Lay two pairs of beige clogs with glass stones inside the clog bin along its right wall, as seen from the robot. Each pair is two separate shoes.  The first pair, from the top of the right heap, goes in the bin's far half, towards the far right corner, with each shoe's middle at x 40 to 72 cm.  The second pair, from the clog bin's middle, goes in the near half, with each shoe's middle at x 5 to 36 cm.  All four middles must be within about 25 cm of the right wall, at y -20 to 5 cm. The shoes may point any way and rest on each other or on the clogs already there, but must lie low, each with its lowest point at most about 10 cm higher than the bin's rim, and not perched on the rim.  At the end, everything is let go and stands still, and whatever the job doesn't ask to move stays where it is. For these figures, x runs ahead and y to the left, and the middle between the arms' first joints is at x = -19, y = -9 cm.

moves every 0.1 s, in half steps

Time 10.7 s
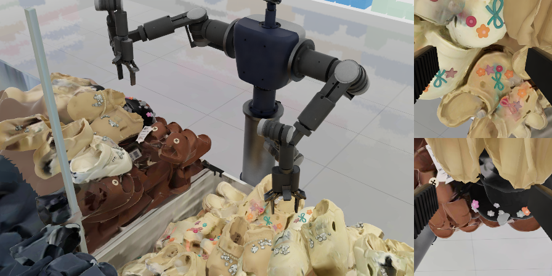C535 R414741697500600496428502569074e403721744 L566794553507600503400507499074e577769600

R501502499e500498497
R509504492503500503500e503496489
R515510487510500508500e507490478
R522516480514498512500e511484468
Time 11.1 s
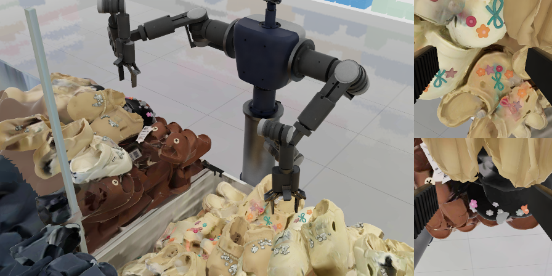C535 R415743696496600502429496570074e403720742 L566794553507600503400507499074e577769600

R525518477516498515500e515480460
R525518477519500521500e518474454
R522518477520500525500e521468451
R519516480520498531500e522464450
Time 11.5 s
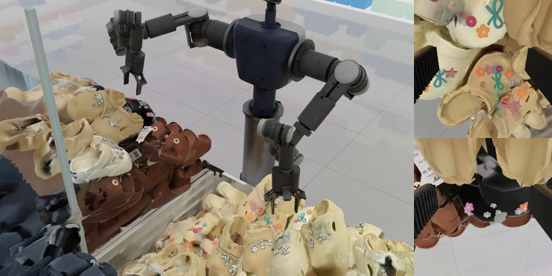C535 R419747692479596517432473569074e407714733 L566794553507600503400507499074e577769600

R512514484520500536500e525460450
R503508486518500540500e528456450
R496502487516500545500e529452452
R488494490513498547500e530450453
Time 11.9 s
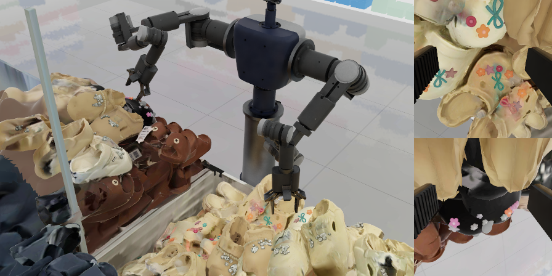C535 R418749690451582530447445565074e412705724 L566794553507600503400507499074e577769600

R481486491511498547500e530450459
R478480490508498547500e530452465
R476474492505498544500e530454467
R476472492502498538500e525460474
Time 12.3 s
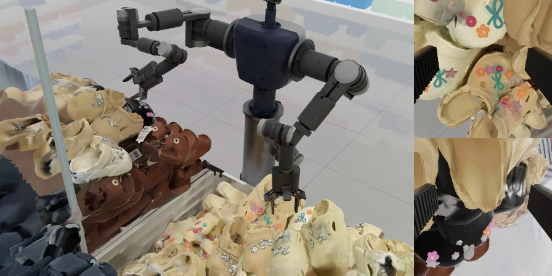C535 R412745690427559535470427562074e417695717 L566794553507600503400507499074e577769600

R479474492501498531500e522466480
R486480494500498524500e518476484
R493486495499498514500e510486491
R500496494e506494495
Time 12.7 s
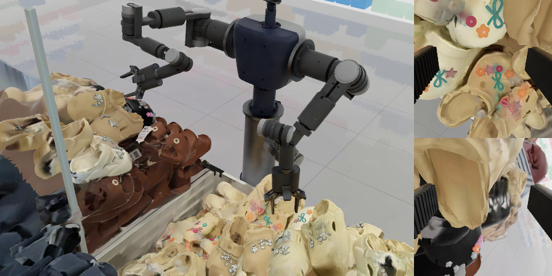C535 R409741689419548535481423561074e420691715 L566794553507600503400507499074e577769600

R503500494
R504502496
R504502496
R504502496
R503502497
hold
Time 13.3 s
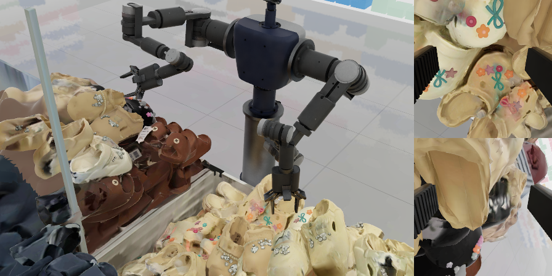C535 R409741689419548534481423561074e420691715 L566794553507600503400507499074e577769600

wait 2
R486510505500498500484
R470520511500498500484
R452528522501500499490
R441536527e470490544
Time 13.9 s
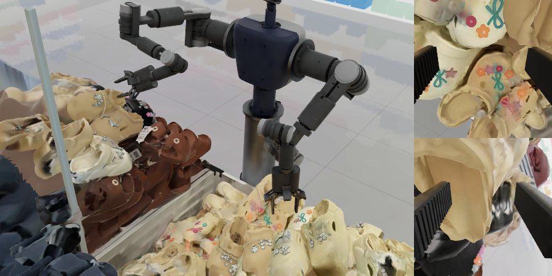C535 R401746691419548533480424561056e417691720 L566794553507600503400507499074e577769600

R445532526e474486540
R454520523
R465518518500500500479
R472516514500500500479
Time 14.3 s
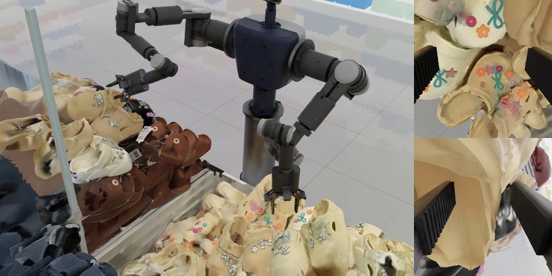C535 R393751695419548533480424562041e412690726 L566794553507600503400507499074e577769600

R485506508500500500460
R496498504500500500467
R500496500500500500479
R500494500500500500480
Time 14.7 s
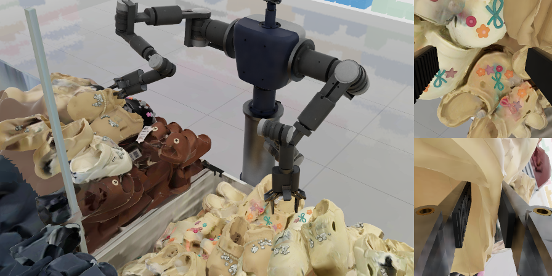C535 R391751695419548533480424562021e412690727 L566794553507600503400507499074e577769600

R500496500500500500480
R500500500500500500480
hold
hold
R501476501
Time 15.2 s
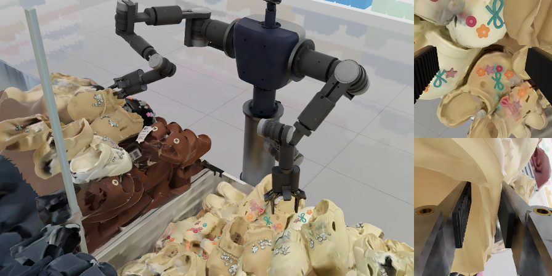C535 R392750695419548533479423561021e412689727 L566794553507600503400507499074e577769600

R501452501
R510426491
R521410481497500497490
R546416450492498494490
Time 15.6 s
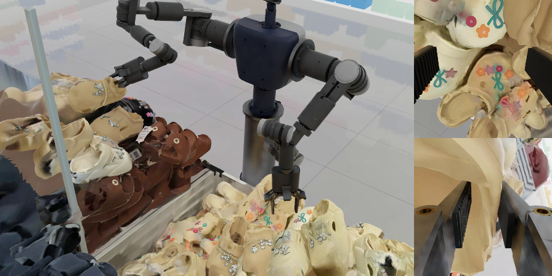C535 R395735693420550533477424561021e415680727 L566794553507600503400507499074e577769600

R567424422488498492490
R581448405484494488490e559456443
R586468395480494483490e559466443
R584486391480494481490
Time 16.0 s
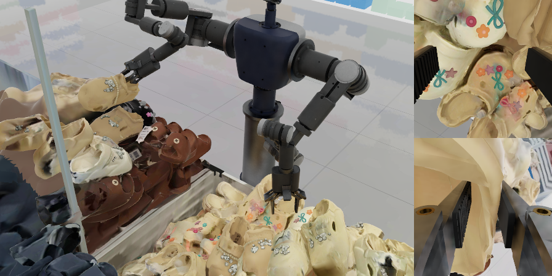C535 R412726673425562523468435569021e426673716 L566794553507600503400507499074e577769600

R586500389477492478490
R584510391476492476490
R583518389476492476490
R577528389477492478490
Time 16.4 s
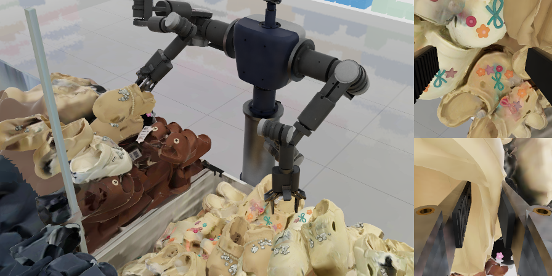C535 R429727648436577506454456578021e435674707 L566794553507600503400507499074e577769600

R574534389477494478490
R572542391478494476490
R569548391478492476490
R564558395478494479490
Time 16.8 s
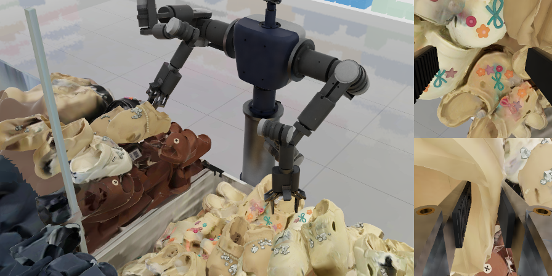C535 R443736624450586488445479581021e441680699 L566794553507600503400507499074e577769600

R560568399481494479490
R551588413484494482490
R544604427487496485490
R531622450492496488490
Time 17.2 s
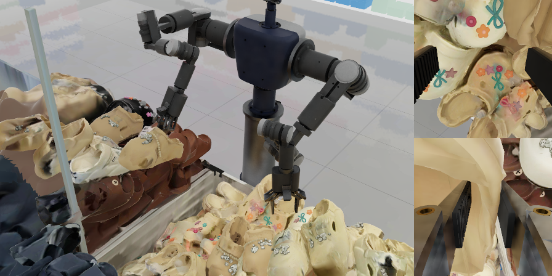C535 R453755605462589475440497580021e443693694 L566794553507600503400507499074e577769600

R520634468495498491490
R508638488
R500640500
R498642504
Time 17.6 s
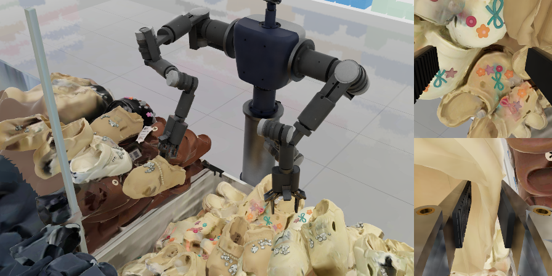C535 R453784601464589472440500580021e442709694 L566794553507600503400507499074e577769600

R500642506
R500628506
R501614507e510574508
R501584507e508558509
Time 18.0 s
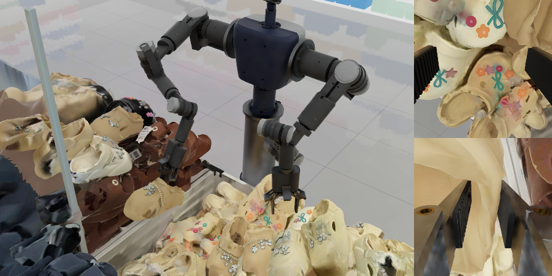C535 R452809602463589473440500580021e444724695 L566794553507600503400507499074e577769600

R505560506
R504532504
R501508501
hold
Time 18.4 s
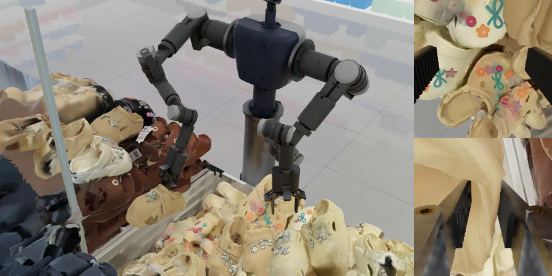C535 R453815603464590474440500580021e445729696 L566794553507600503400507499074e577769600

hold
R497526503500498500505
R493552504
R488582508503500503500
R484604512
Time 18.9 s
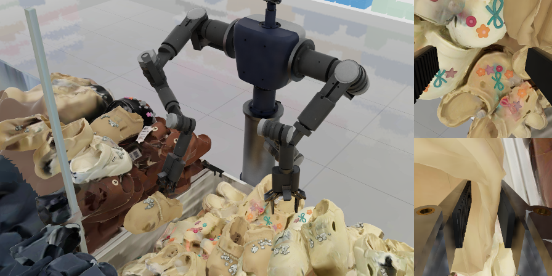C535 R450827602463589473440499580021e446734697 L566794553507600503400507499074e577769600

R488602516504498502500
R488594516
R490576512
R492562512
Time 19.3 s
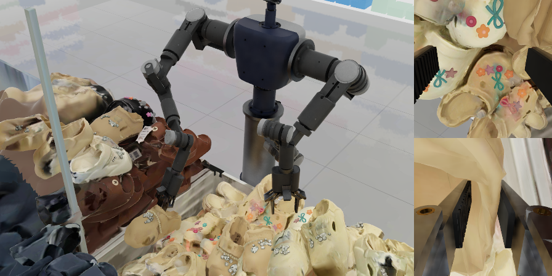C535 R447845605463589474439497579021e449743698 L566794553507600503400507499074e577769600

R497548508e517536509
R500538506e518532508
R506524503500500500528
R503508503500500500528
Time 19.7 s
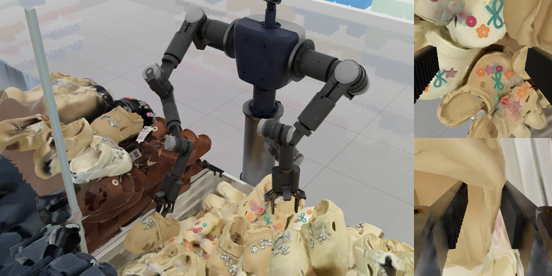C535 R447851606462589474438496579036e452748700 L566794553507600503400507499074e577769600

R503502500500500500520
hold
hold
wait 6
R511480509
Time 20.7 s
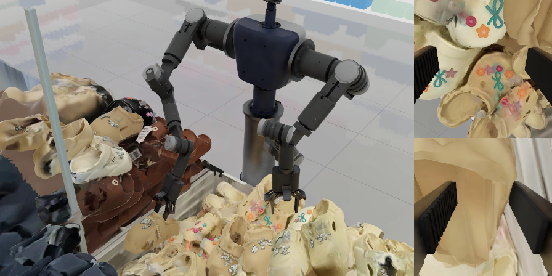C535 R448851606462589474438497579047e451747700 L566794553507600503400507499074e577769600

R525458518
R533434521
R534418526
R525396515500496500500
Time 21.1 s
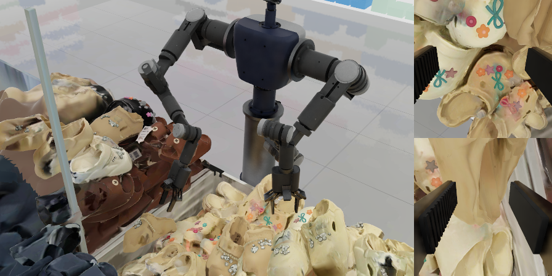C535 R455836611462589475438496578047e446742700 L566794553507600503400507499074e577769600

R517382506
R507368496500496500500
R505360490
R502354490499496499500e483436491
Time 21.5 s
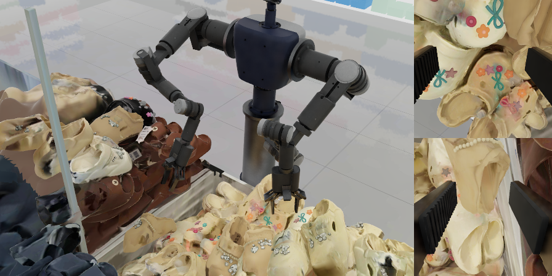C535 R458809612464590475436496577047e441729698 L566794553507600503400507499074e577769600

R505354490e486434491
R500358497499496499500
R497356503499494499500
R481362523500494497500
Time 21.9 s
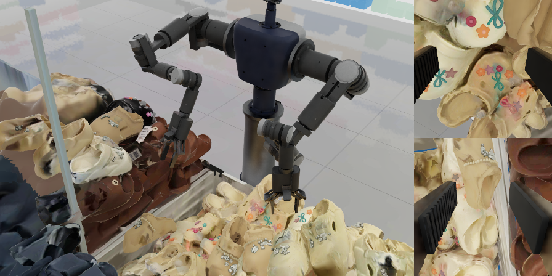C535 R458779613467591474433496574047e436714698 L566794553507600503400507499074e577769600

R467368541500492497500
R449384563500490497500
R438400581502488496500
R428418593502490496500
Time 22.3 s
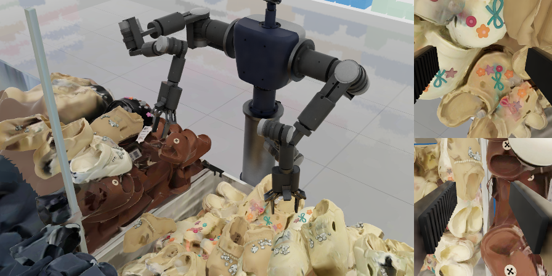C535 R450757629473593474426497567047e423703710 L566794553507600503400507499074e577769600

R423430600502490496500
R421444607503488494500
R423452611503488494500
R424472618502490496500
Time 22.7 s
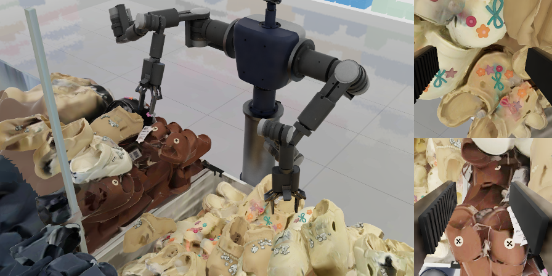C535 R436745652480594474419499559047e408699731 L566794553507600503400507499074e577769600

R425490623502490496500
R433508613504492496500
R442520602504494496500
R457530566e480504597
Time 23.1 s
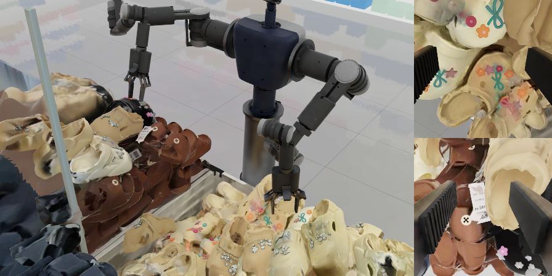C535 R424747673485595474415500552047e400701755 L566794553507600503400507499074e577769600

R467538535e490502569
R482522519
R494506508
hold
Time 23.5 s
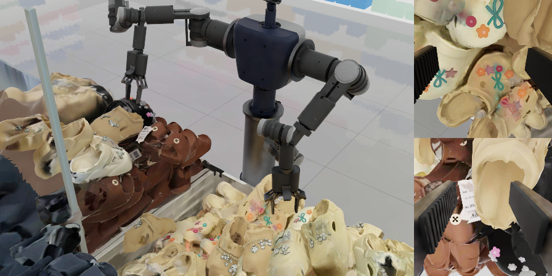C535 R421750676484595475415500553047e398702763 L566794553507600503400507499074e577769600

hold
R499520496500498500500
R499538493500496497500
R496558493
R491570487
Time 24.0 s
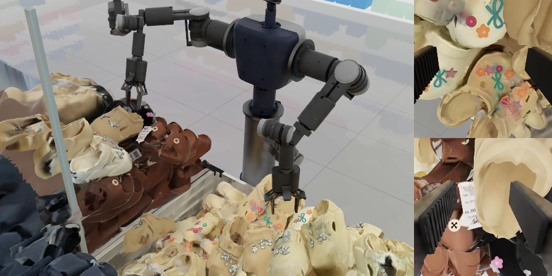C535 R420759674486595474414502551047e398705764 L566794553507600503400507499074e577769600

R492566488e500514508
R495560491e500506508
R490546495501500501492
R493534495501498501492
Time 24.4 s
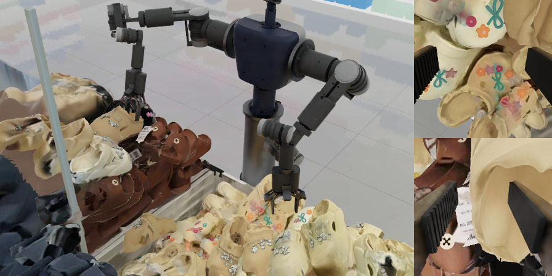C535 R419770672486595474414501550042e398708765 L566794553507600503400507499074e577769600

R497518500501500499460
R499502501501500499462
R499496501500500500476e498480504
R500494500499500501476e500474506
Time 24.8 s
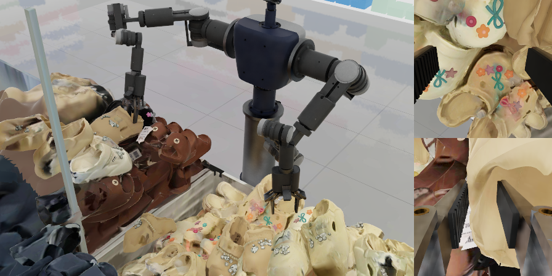C535 R419772672486596474414501550025e398708765 L566794553507600503400507499074e577769600

R497496503501500501476
hold
hold
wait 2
R500476500
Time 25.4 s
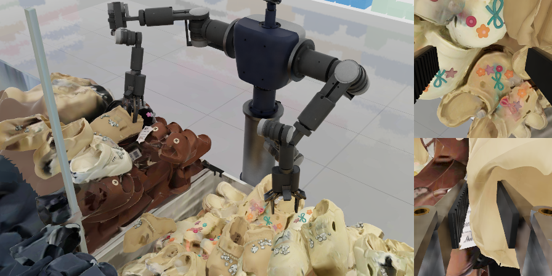C535 R419771672486596475414501551025e398706765 L566794553507600503400507499074e577769600

R501452501
R506424492
R514406482497500500490
R544420441493498501490e514446441
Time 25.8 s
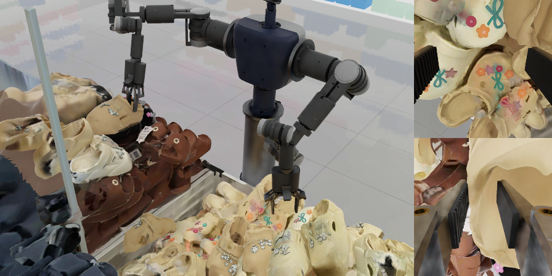C535 R421756669486596474414501551025e399699759 L566794553507600503400507499074e577769600

R568442408491496502490e523454409
R581464396493492501490
R586478389492494500490
R586490386492494500490
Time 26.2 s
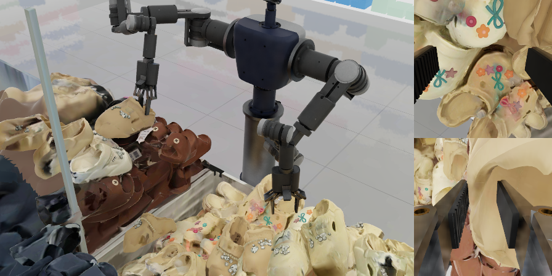C535 R437749647487594468413504548025e406693739 L566794553507600503400507499074e577769600

R586500384492492500490
R585510385490492501490
R583516383490492501490
R582524385490492498490
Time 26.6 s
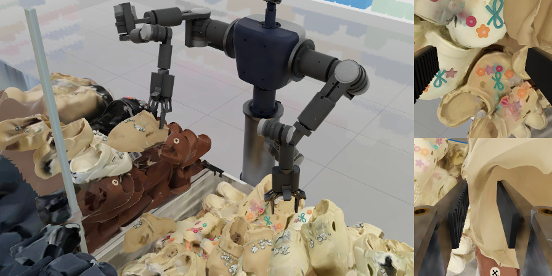C535 R453749621488590459410508544025e417694719 L566794553507600503400507499074e577769600

R582528388490492498490
R576550396492494500490
R571570403492494500490
R557600429494496500490
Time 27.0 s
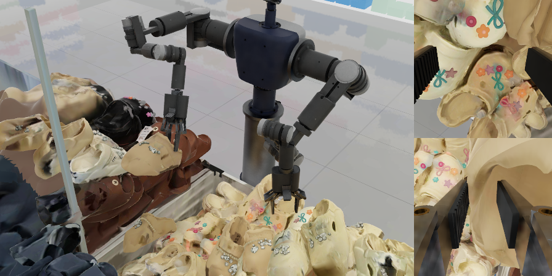C535 R467761599490587452409511539025e428702705 L566794553507600503400507499074e577769600

R545622451497496500490
R529638479
R517644495
R510632502
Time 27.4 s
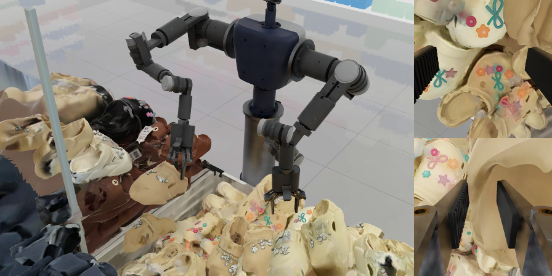C535 R471788593490586450408511538025e432717702 L566794553507600503400507499074e577769600

R510618505
R507586505
R504562504
R504530502
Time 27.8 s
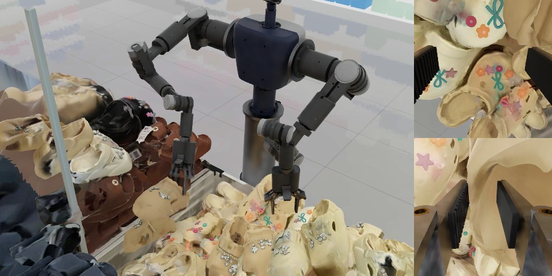C535 R472805594491587451408511538025e434727703 L566794553507600503400507499074e577769600

R504508502
hold
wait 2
R503526497500500500505
R506552495
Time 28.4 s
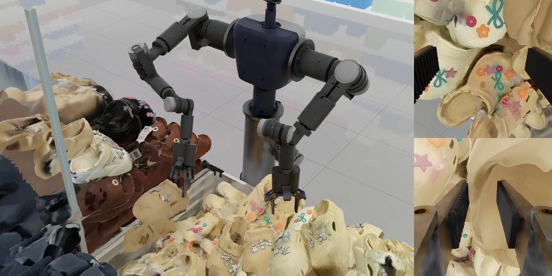C535 R472808593490586451408511538025e435729702 L566794553507600503400507499074e577769600

R513586494500500497500
R516608491
R517606492
R520594492503500497500
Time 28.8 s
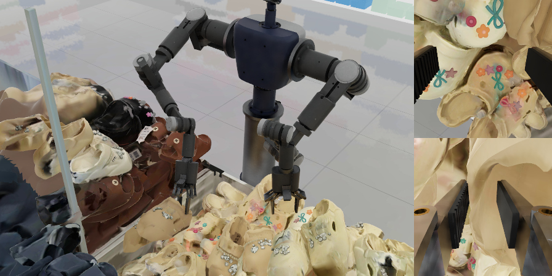C535 R475829590491587451408513538025e441740702 L566794553507600503400507499074e577769600

R517578492
R513566494
R510550499
R507538502
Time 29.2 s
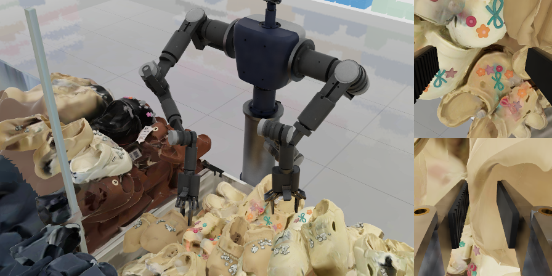C535 R477842589492587451409513538025e448746701 L566794553507600503400507499074e577769600

R501520501500500500527
R501506501501500499527e503512506
R501502501501500499520e501510504
hold
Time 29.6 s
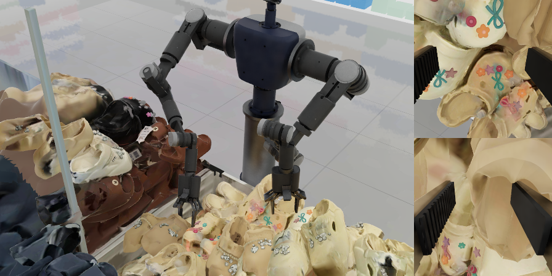C535 R477843589492587451408513537050e448748701 L566794553507600503400507499074e577769600

hold
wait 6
R502482514
R506464530
R507442540
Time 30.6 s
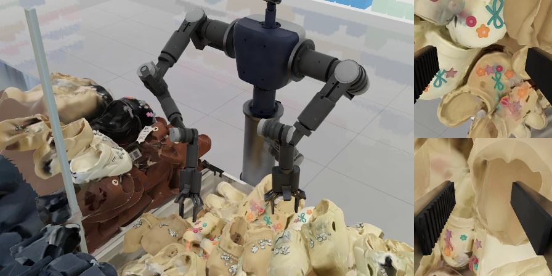C535 R479838594493587452409513538050e444746703 L566794553507600503400507499074e577769600

R506426548
R497406541501502499500
R490392531503506494500
R485376519505508493500
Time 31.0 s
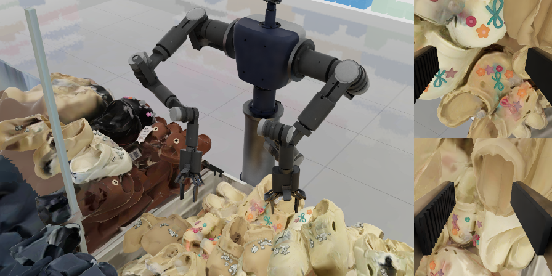C535 R479819603494589455410515542050e435737706 L566794553507600503400507499074e577769600

R481368515505510493500
R480362510505512493500
R480362510506512492500
R469366520506512492500
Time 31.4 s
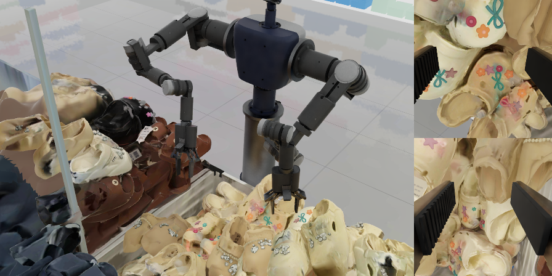C535 R475791608496592461416518551050e429722705 L566794553507600503400507499074e577769600

R460372531506512492500 Le509504492
R444384546506512495525 L480482502500504503485e498490489
R434396558506510497525 L460464501500508506485
R422416571506510497517 L427446497499518511490
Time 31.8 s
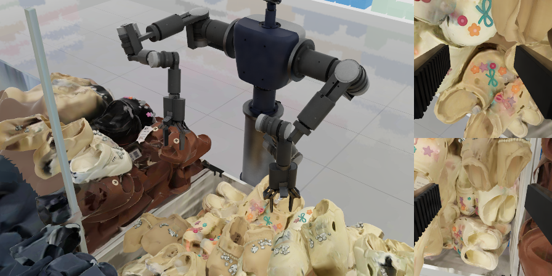C535 R464768620497594467421518558072e421709712 L560789553504600503400504503057e575765598

R413432580507510499500 L401434493499526517500
R407442585507510499500 L381452468499534525500
R408446586506510500500e450480573 L368476447499542531500
R416454577506510500500e460484566 L384496447500536527500e512468454
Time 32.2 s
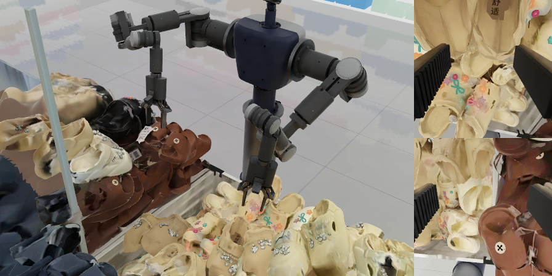C535 R446756638496596473425515565074e411703725 L533781546485599504406484531056e569755594

R426458567504508499500 L399508449500532521500e525476447
R445470550503506500500 L441524462500518508500
R462480535 L467532481
R481490518 L483522496
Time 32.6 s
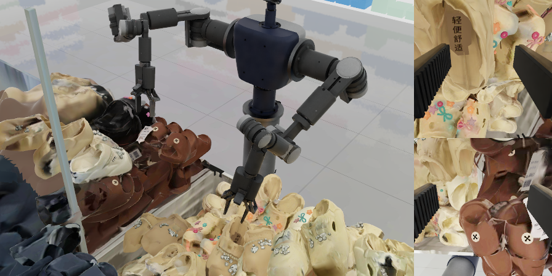C535 R436751648496597475427514567074e406700734 L520786539478597506412478542056e571752589

R493496504 L497506503e512506492
Le512506492
L504500499
hold
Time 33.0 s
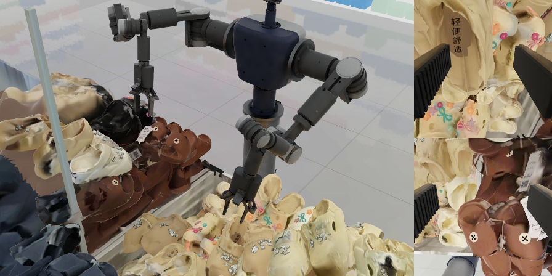C535 R436751648496597475428514567074e406700735 L520786539479598506412478542056e572753588

hold
L499520499
L499538496
L494558500
L490570504e531540501
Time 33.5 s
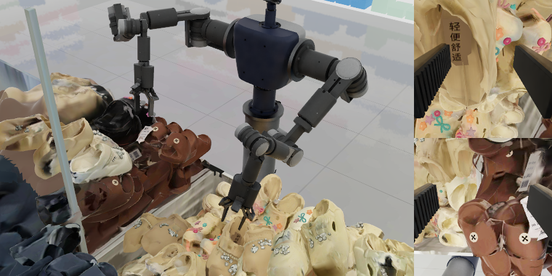C535 R436750648496597475428514567074e406700735 L518794539478597506412477541056e574756589

L490568507e534538499
L497562503
L496546504500500500489
L494534505500500500489
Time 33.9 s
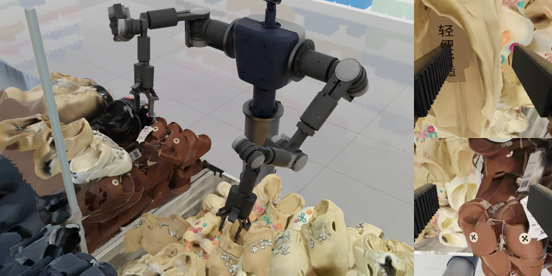C535 R436750648496597475428514567074e406700735 L516805539478597506412477541050e579762589

L497518503500500500460e517508489
L500504503500500500460e521504481
L507498496500500497468
L504494499501500499470
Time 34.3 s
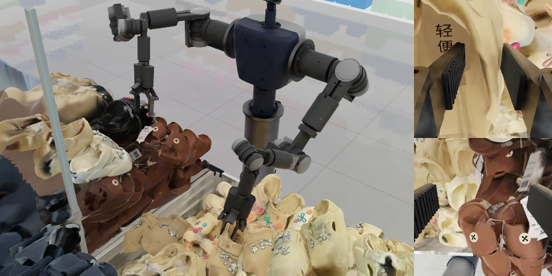C535 R436750648496597475428514567074e406700735 L515807540478597506412477542032e581763588

L500496500500498500470
L500498500500498500470
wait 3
L490486512
L481472523
L475458526
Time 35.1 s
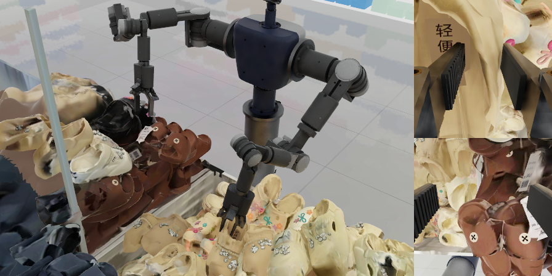C535 R436750648496597475428514567074e406700735 L514803542479598506411478540032e579761588

L475452526e489482491
L476434527e489474485
L485418525
L480406540497506503490
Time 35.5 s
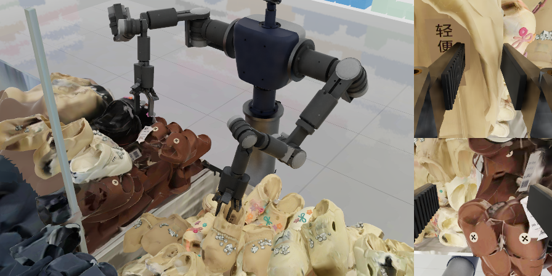C535 R436750648496597475428514567074e406700735 L511789548479598506411479540032e575755587

L476400554498508504490
L468414583498510504490e468472510
L463428607498514504490e469482520
L463470620497518500490
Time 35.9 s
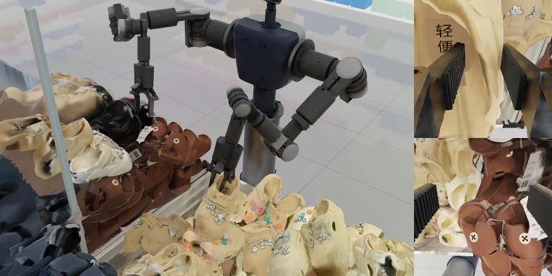C535 R436750648496597475428514567074e406700735 L504773567478597506415478547032e568751591

L459502630499518499490
L458524638500520497490
L458534638499518496490e487524545
L463544637499518496490e496526534
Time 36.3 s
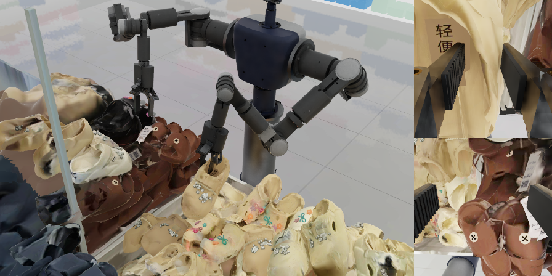C535 R436750648496597475428514567074e406700735 L496777596482598508421481558032e562755602

L473552625499518496490
L483566624502516496490
L490576620500518497490e515540522
L508596604500516497490e533554516
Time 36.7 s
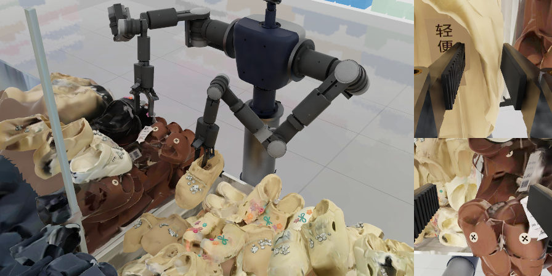C535 R436750648496597475428514567074e406700735 L491791622484598510428481567032e564763609

L523610585500512497490
L531610569501508499490
L534602561501508499490e557556500
L528578542501506499490e543534488
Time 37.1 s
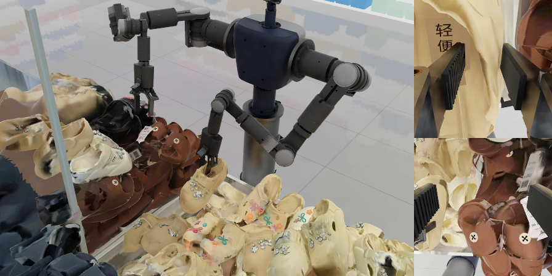C535 R436750648496597475428514567074e406700735 L496812636485598512432481571032e573774612

L523554522499506499490
L511526512
L504508504
hold
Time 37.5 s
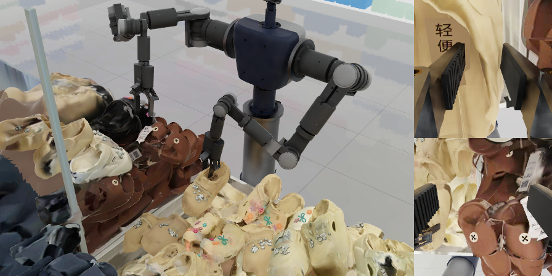C535 R436750648496597475428514567074e406700735 L498817638485598512433481572032e577778612

hold
L501522516501502504505
L503542530501506510500
L508570547499508514500
L509588560499510517500
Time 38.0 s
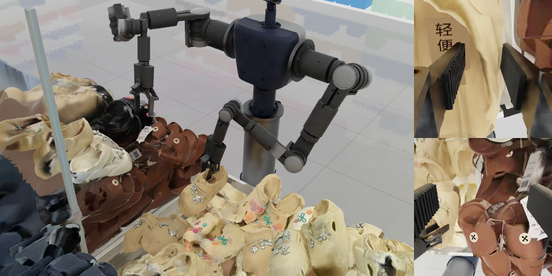C535 R436750648496597475428514567074e406700735 L497827646476596513438475574032e585784615

L510588561499510511500
L505578555500508508500e548546564
L498564545500506506500e536538575
L496554547504502502500
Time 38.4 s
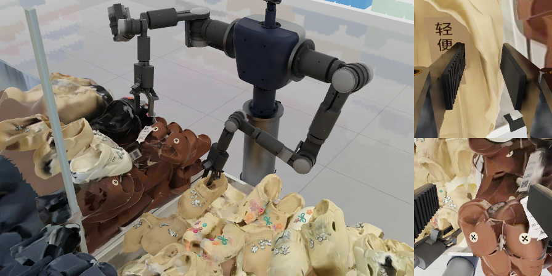C535 R436750648496597475428514567074e406700735 L497843656470595513444471578032e595792624

L496540525
L502534509e518514535
L503520503500500500526e513510532
L502506509503498500526
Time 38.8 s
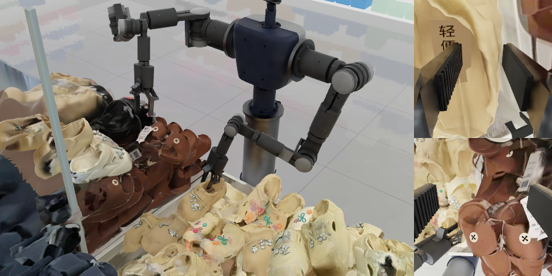C535 R436750648496597475428514567074e406700735 L497848657470594514444471578044e597794629

L500500503500500500519
L500500500500500500505
hold
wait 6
L509478498
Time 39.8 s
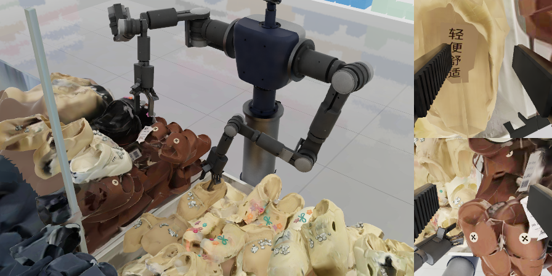C535 R436750648496597475428514567074e406700735 L497847658469594514444470578055e597794629

L516454494
L512430475502498496495
L508414455500496492495e456480499
L491400427499490487500e426458487
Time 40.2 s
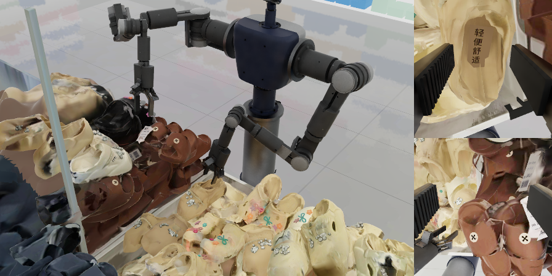C535 R436750648496597475428514567074e406700735 L500833650475596513441474576050e591791628

L481396414502488482500
L478394398498486483500
L485398395496484484500
L498406391495486486500e445422413
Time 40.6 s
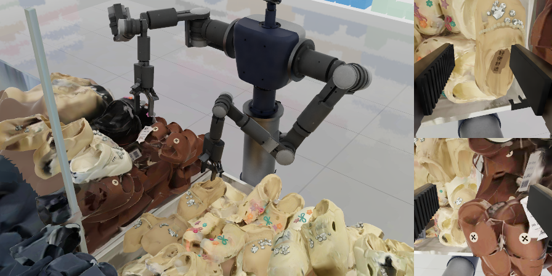C535 R436750648496597475428514567074e406700735 L499812630488599511430484570050e574777619

L508412387492484488500e462422399
L523420371486484491500
L531426377489484494500
L538432379489482494500
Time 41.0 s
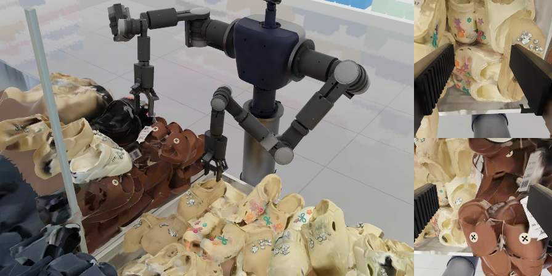C535 R436750648496597475428514567074e406700735 L505796605495600503422494562050e569764602

L541434379487482495500e517446412
L542434380486482497500e524444408
L548434369483482496500
L550442373485480498500
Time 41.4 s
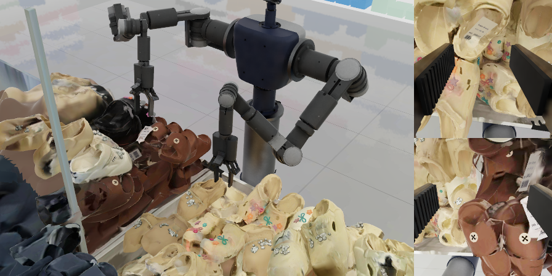C535 R436750648496597475428514567074e406700735 L514783580499600492414503551050e574755586

L551448375483478499500
L560466375474478504500
L567482374469476507500
L567508390470478509500
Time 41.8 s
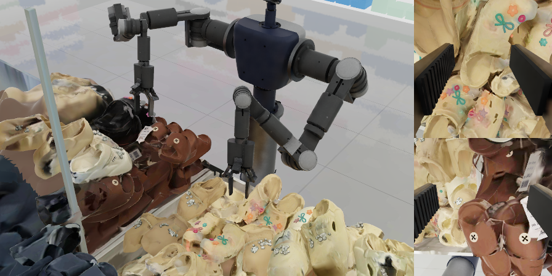C535 R436750648496597475428514567074e406700735 L527777554498596473406507534050e584752575

L563524402473482509500
L544534433484490504500
L526538457e535528500
L512522481e512518508
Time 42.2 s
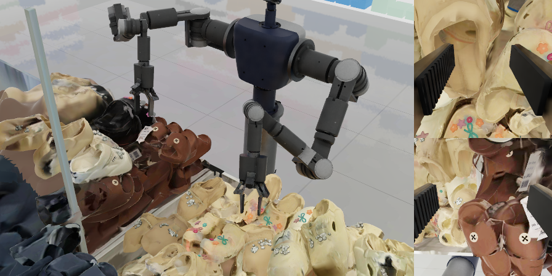C535 R436750648496597475428514567074e406700735 L535783540497593463404508527050e596758571

L504508499
hold
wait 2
L496518493
L494536487501500501500
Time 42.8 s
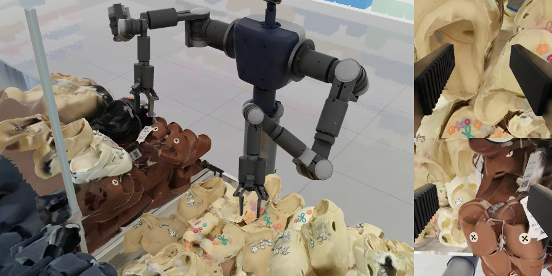C535 R436750648496597475428514567074e406700735 L533785540496593464404507528050e597759572

L499554482
L501566477
L504566478
L504558478e513526515
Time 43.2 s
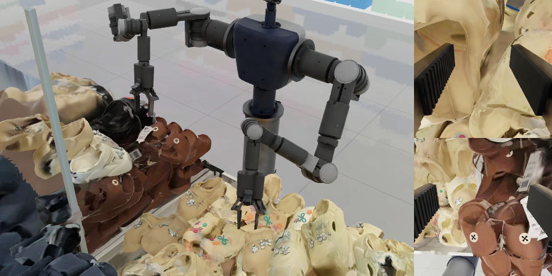C535 R436750648496597475428514567074e406700735 L533798535496593464404506528050e602764573

L504544483501500499485e506522516
L500536492501500499485
L502518496501500499460
L503502500501500499467
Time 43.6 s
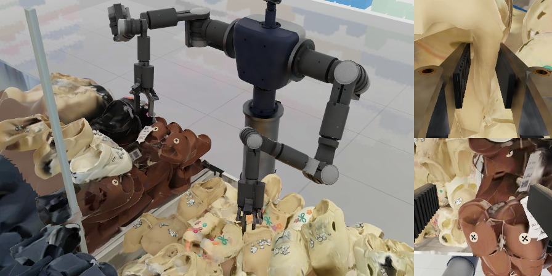C535 R436750648496597475428514567074e406700735 L533803532497593464404507528022e603766575

L500496500500500500479
L500494500500500500479
L500496500500500500479
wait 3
L494480508
L489460518
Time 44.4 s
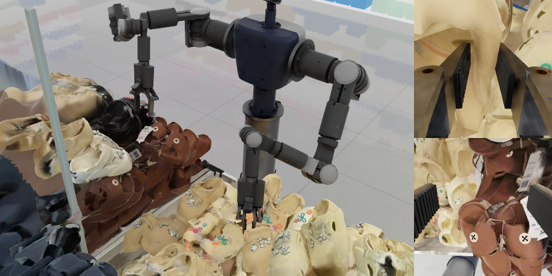C535 R436750648496597475428514567074e406700735 L533801534497593465404508527022e601765575

L473438533506506503490
L463424545513510505490
L455422552514512506490
L449428560515514508490e433468518
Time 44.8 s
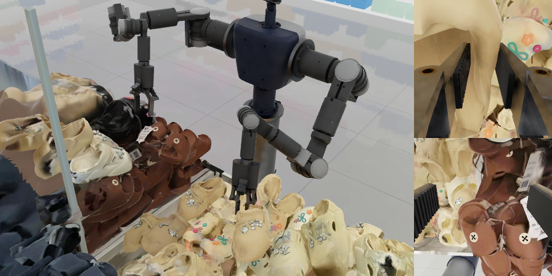C535 R436750648496597475428514567074e406700735 L526786544493596474406502535022e591759575

L440444579517514506490e425476533
L429458600515512505490
L427468610514512506490
L428474617514514506490
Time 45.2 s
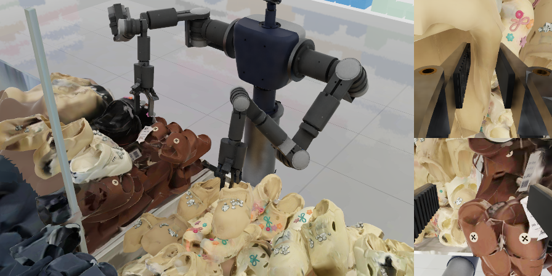C535 R436750648496597475428514567074e406700735 L512778564486598486410494543022e577755584

L436488623517514506490
L443500625518514505490
L453514627518516505490e476512539
L461524630520518507490e490520531
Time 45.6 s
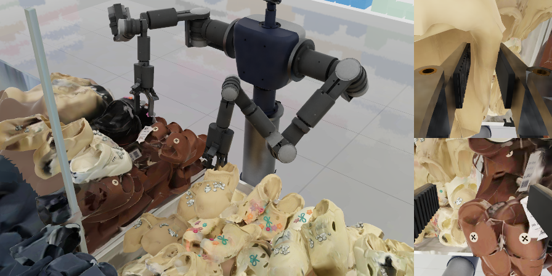C535 R436750648496597475428514567074e406700735 L501779591482598501416484551022e568756594

L476540622518518505490
L482550622520516504490
L493568617516514499490
L502582609511514498490e530546516
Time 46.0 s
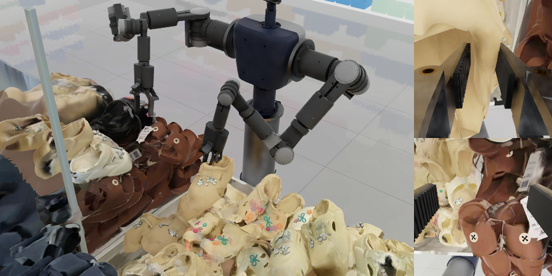C535 R436750648496597475428514567074e406700735 L497790617481597515423475558022e570765603

L516600591505510493490e544544498
L534616561495508488490
L533608551495506488490
L532596544496504490490
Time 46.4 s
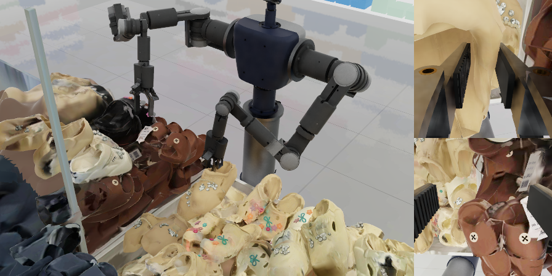C535 R436750648496597475428514567074e406700735 L502811631487598515425481563022e577774606

L525572531498504491490e525524507
L520552522497502494490e517514501
L510524508
L506508503
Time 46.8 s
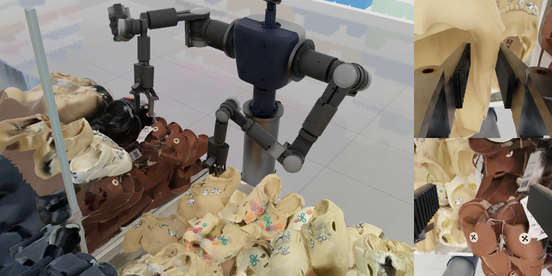C535 R436750648496597475428514567074e406700735 L505820635491599514425484564022e581778607

hold
hold
L505524506504500504505
L514546512510502508500
L530578518515504511500
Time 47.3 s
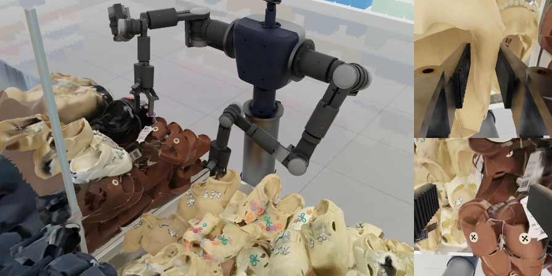C535 R436750648496597475428514567074e406700735 L506827637486597519427477564022e587782607

L534596523518504516500
L540598520514502512500e606562533
L536592516512500508500e587550545
L527578518510500505500
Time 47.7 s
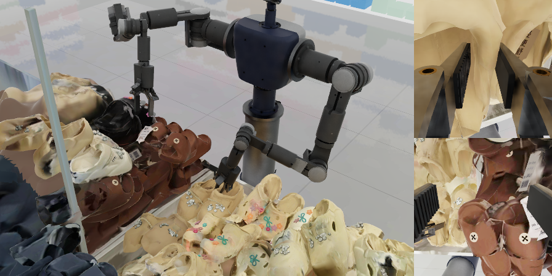C535 R436750648496597475428514567074e406700735 L511845641476593528431463562022e607793612

L519562512504500502500
L511548506
L507538502e513510523
L504518502501500499526e508508520
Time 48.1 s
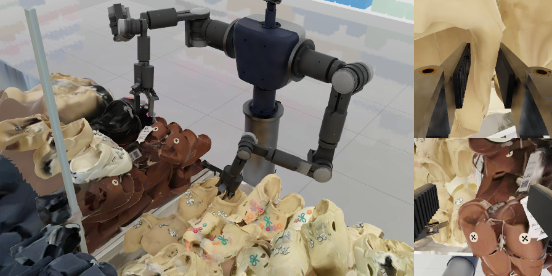C535 R436750648496597475428514567074e406700735 L514855641476593529431463562025e612796615

L503506503503500500526
L499500501501500501519
L503500500500500500505
L500500500
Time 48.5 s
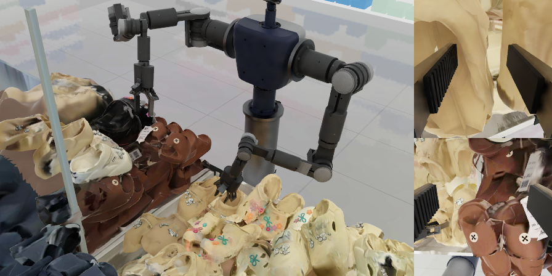C535 R436750648496597475428514567074e406700735 L513855641476592530431462562046e613796616

hold
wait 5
L509478495
L519454491
L519430485499500499500
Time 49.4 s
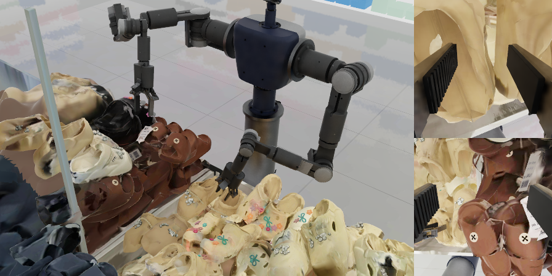C535 R436750648496597475428514567074e406700735 L516848641476592530431462562046e611795615

L517412477496500496500
L492394464489500488500e413468488
L471384456482500481500e369444484
L456374448482502481500
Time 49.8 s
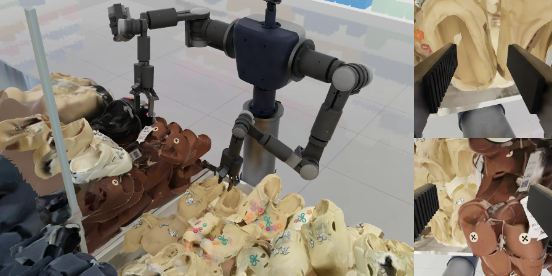C535 R436750648496597475428514567074e406700735 L516827632489597521427478565046e595787610

L459374432481504479500
L476384414484500485529
L489394402488500492529
L508410390490500495520e481424414
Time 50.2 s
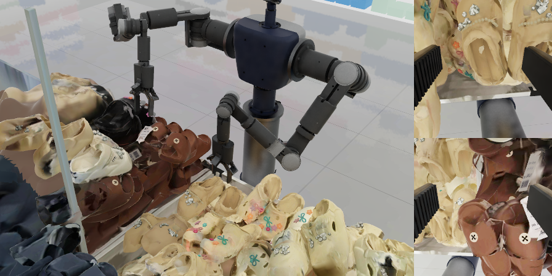C535 R436750648496597475428514567074e406700735 L513804615500599512427492568071e576770600

L519418385492498500506e504430407
L527430384492498500500
L524440399
L516456426496498501500
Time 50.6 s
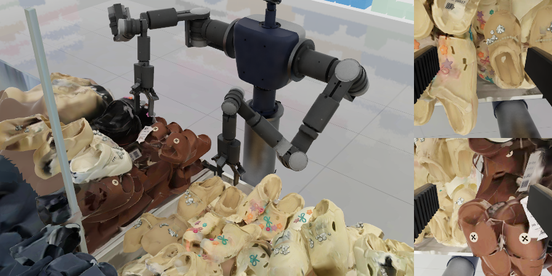C535 R436750648496597475428514567074e406700735 L518790593500600508426495567073e578759586

L512470448
L505484476
L500496492e503488489
Le503492492
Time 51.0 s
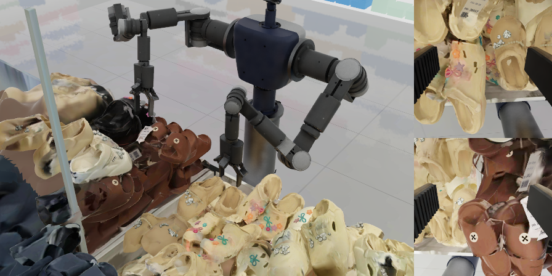C535 R436750648496597475428514567074e406700735 L520788588501600507426496567073e579756582

hold
hold
hold
hold
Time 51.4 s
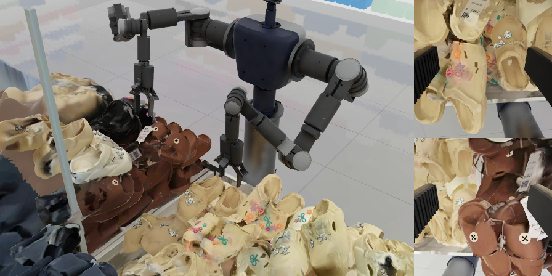C535 R436750648496597475428514567074e406700735 L520788588501600507426496567073e579756581

hold
hold
hold
hold
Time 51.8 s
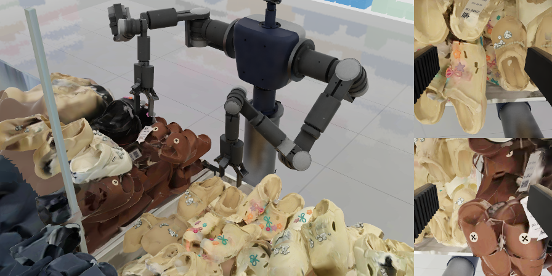C535 R436750648496597475428514567074e406700735 L520788588501600507426496567073e579756581

hold
hold
hold
hold
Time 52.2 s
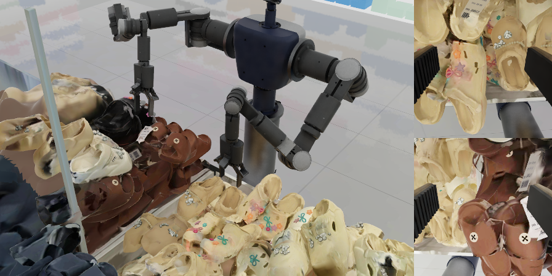C535 R436750648496597475428514567074e406700735 L520788588501600507426496567073e579756581

done
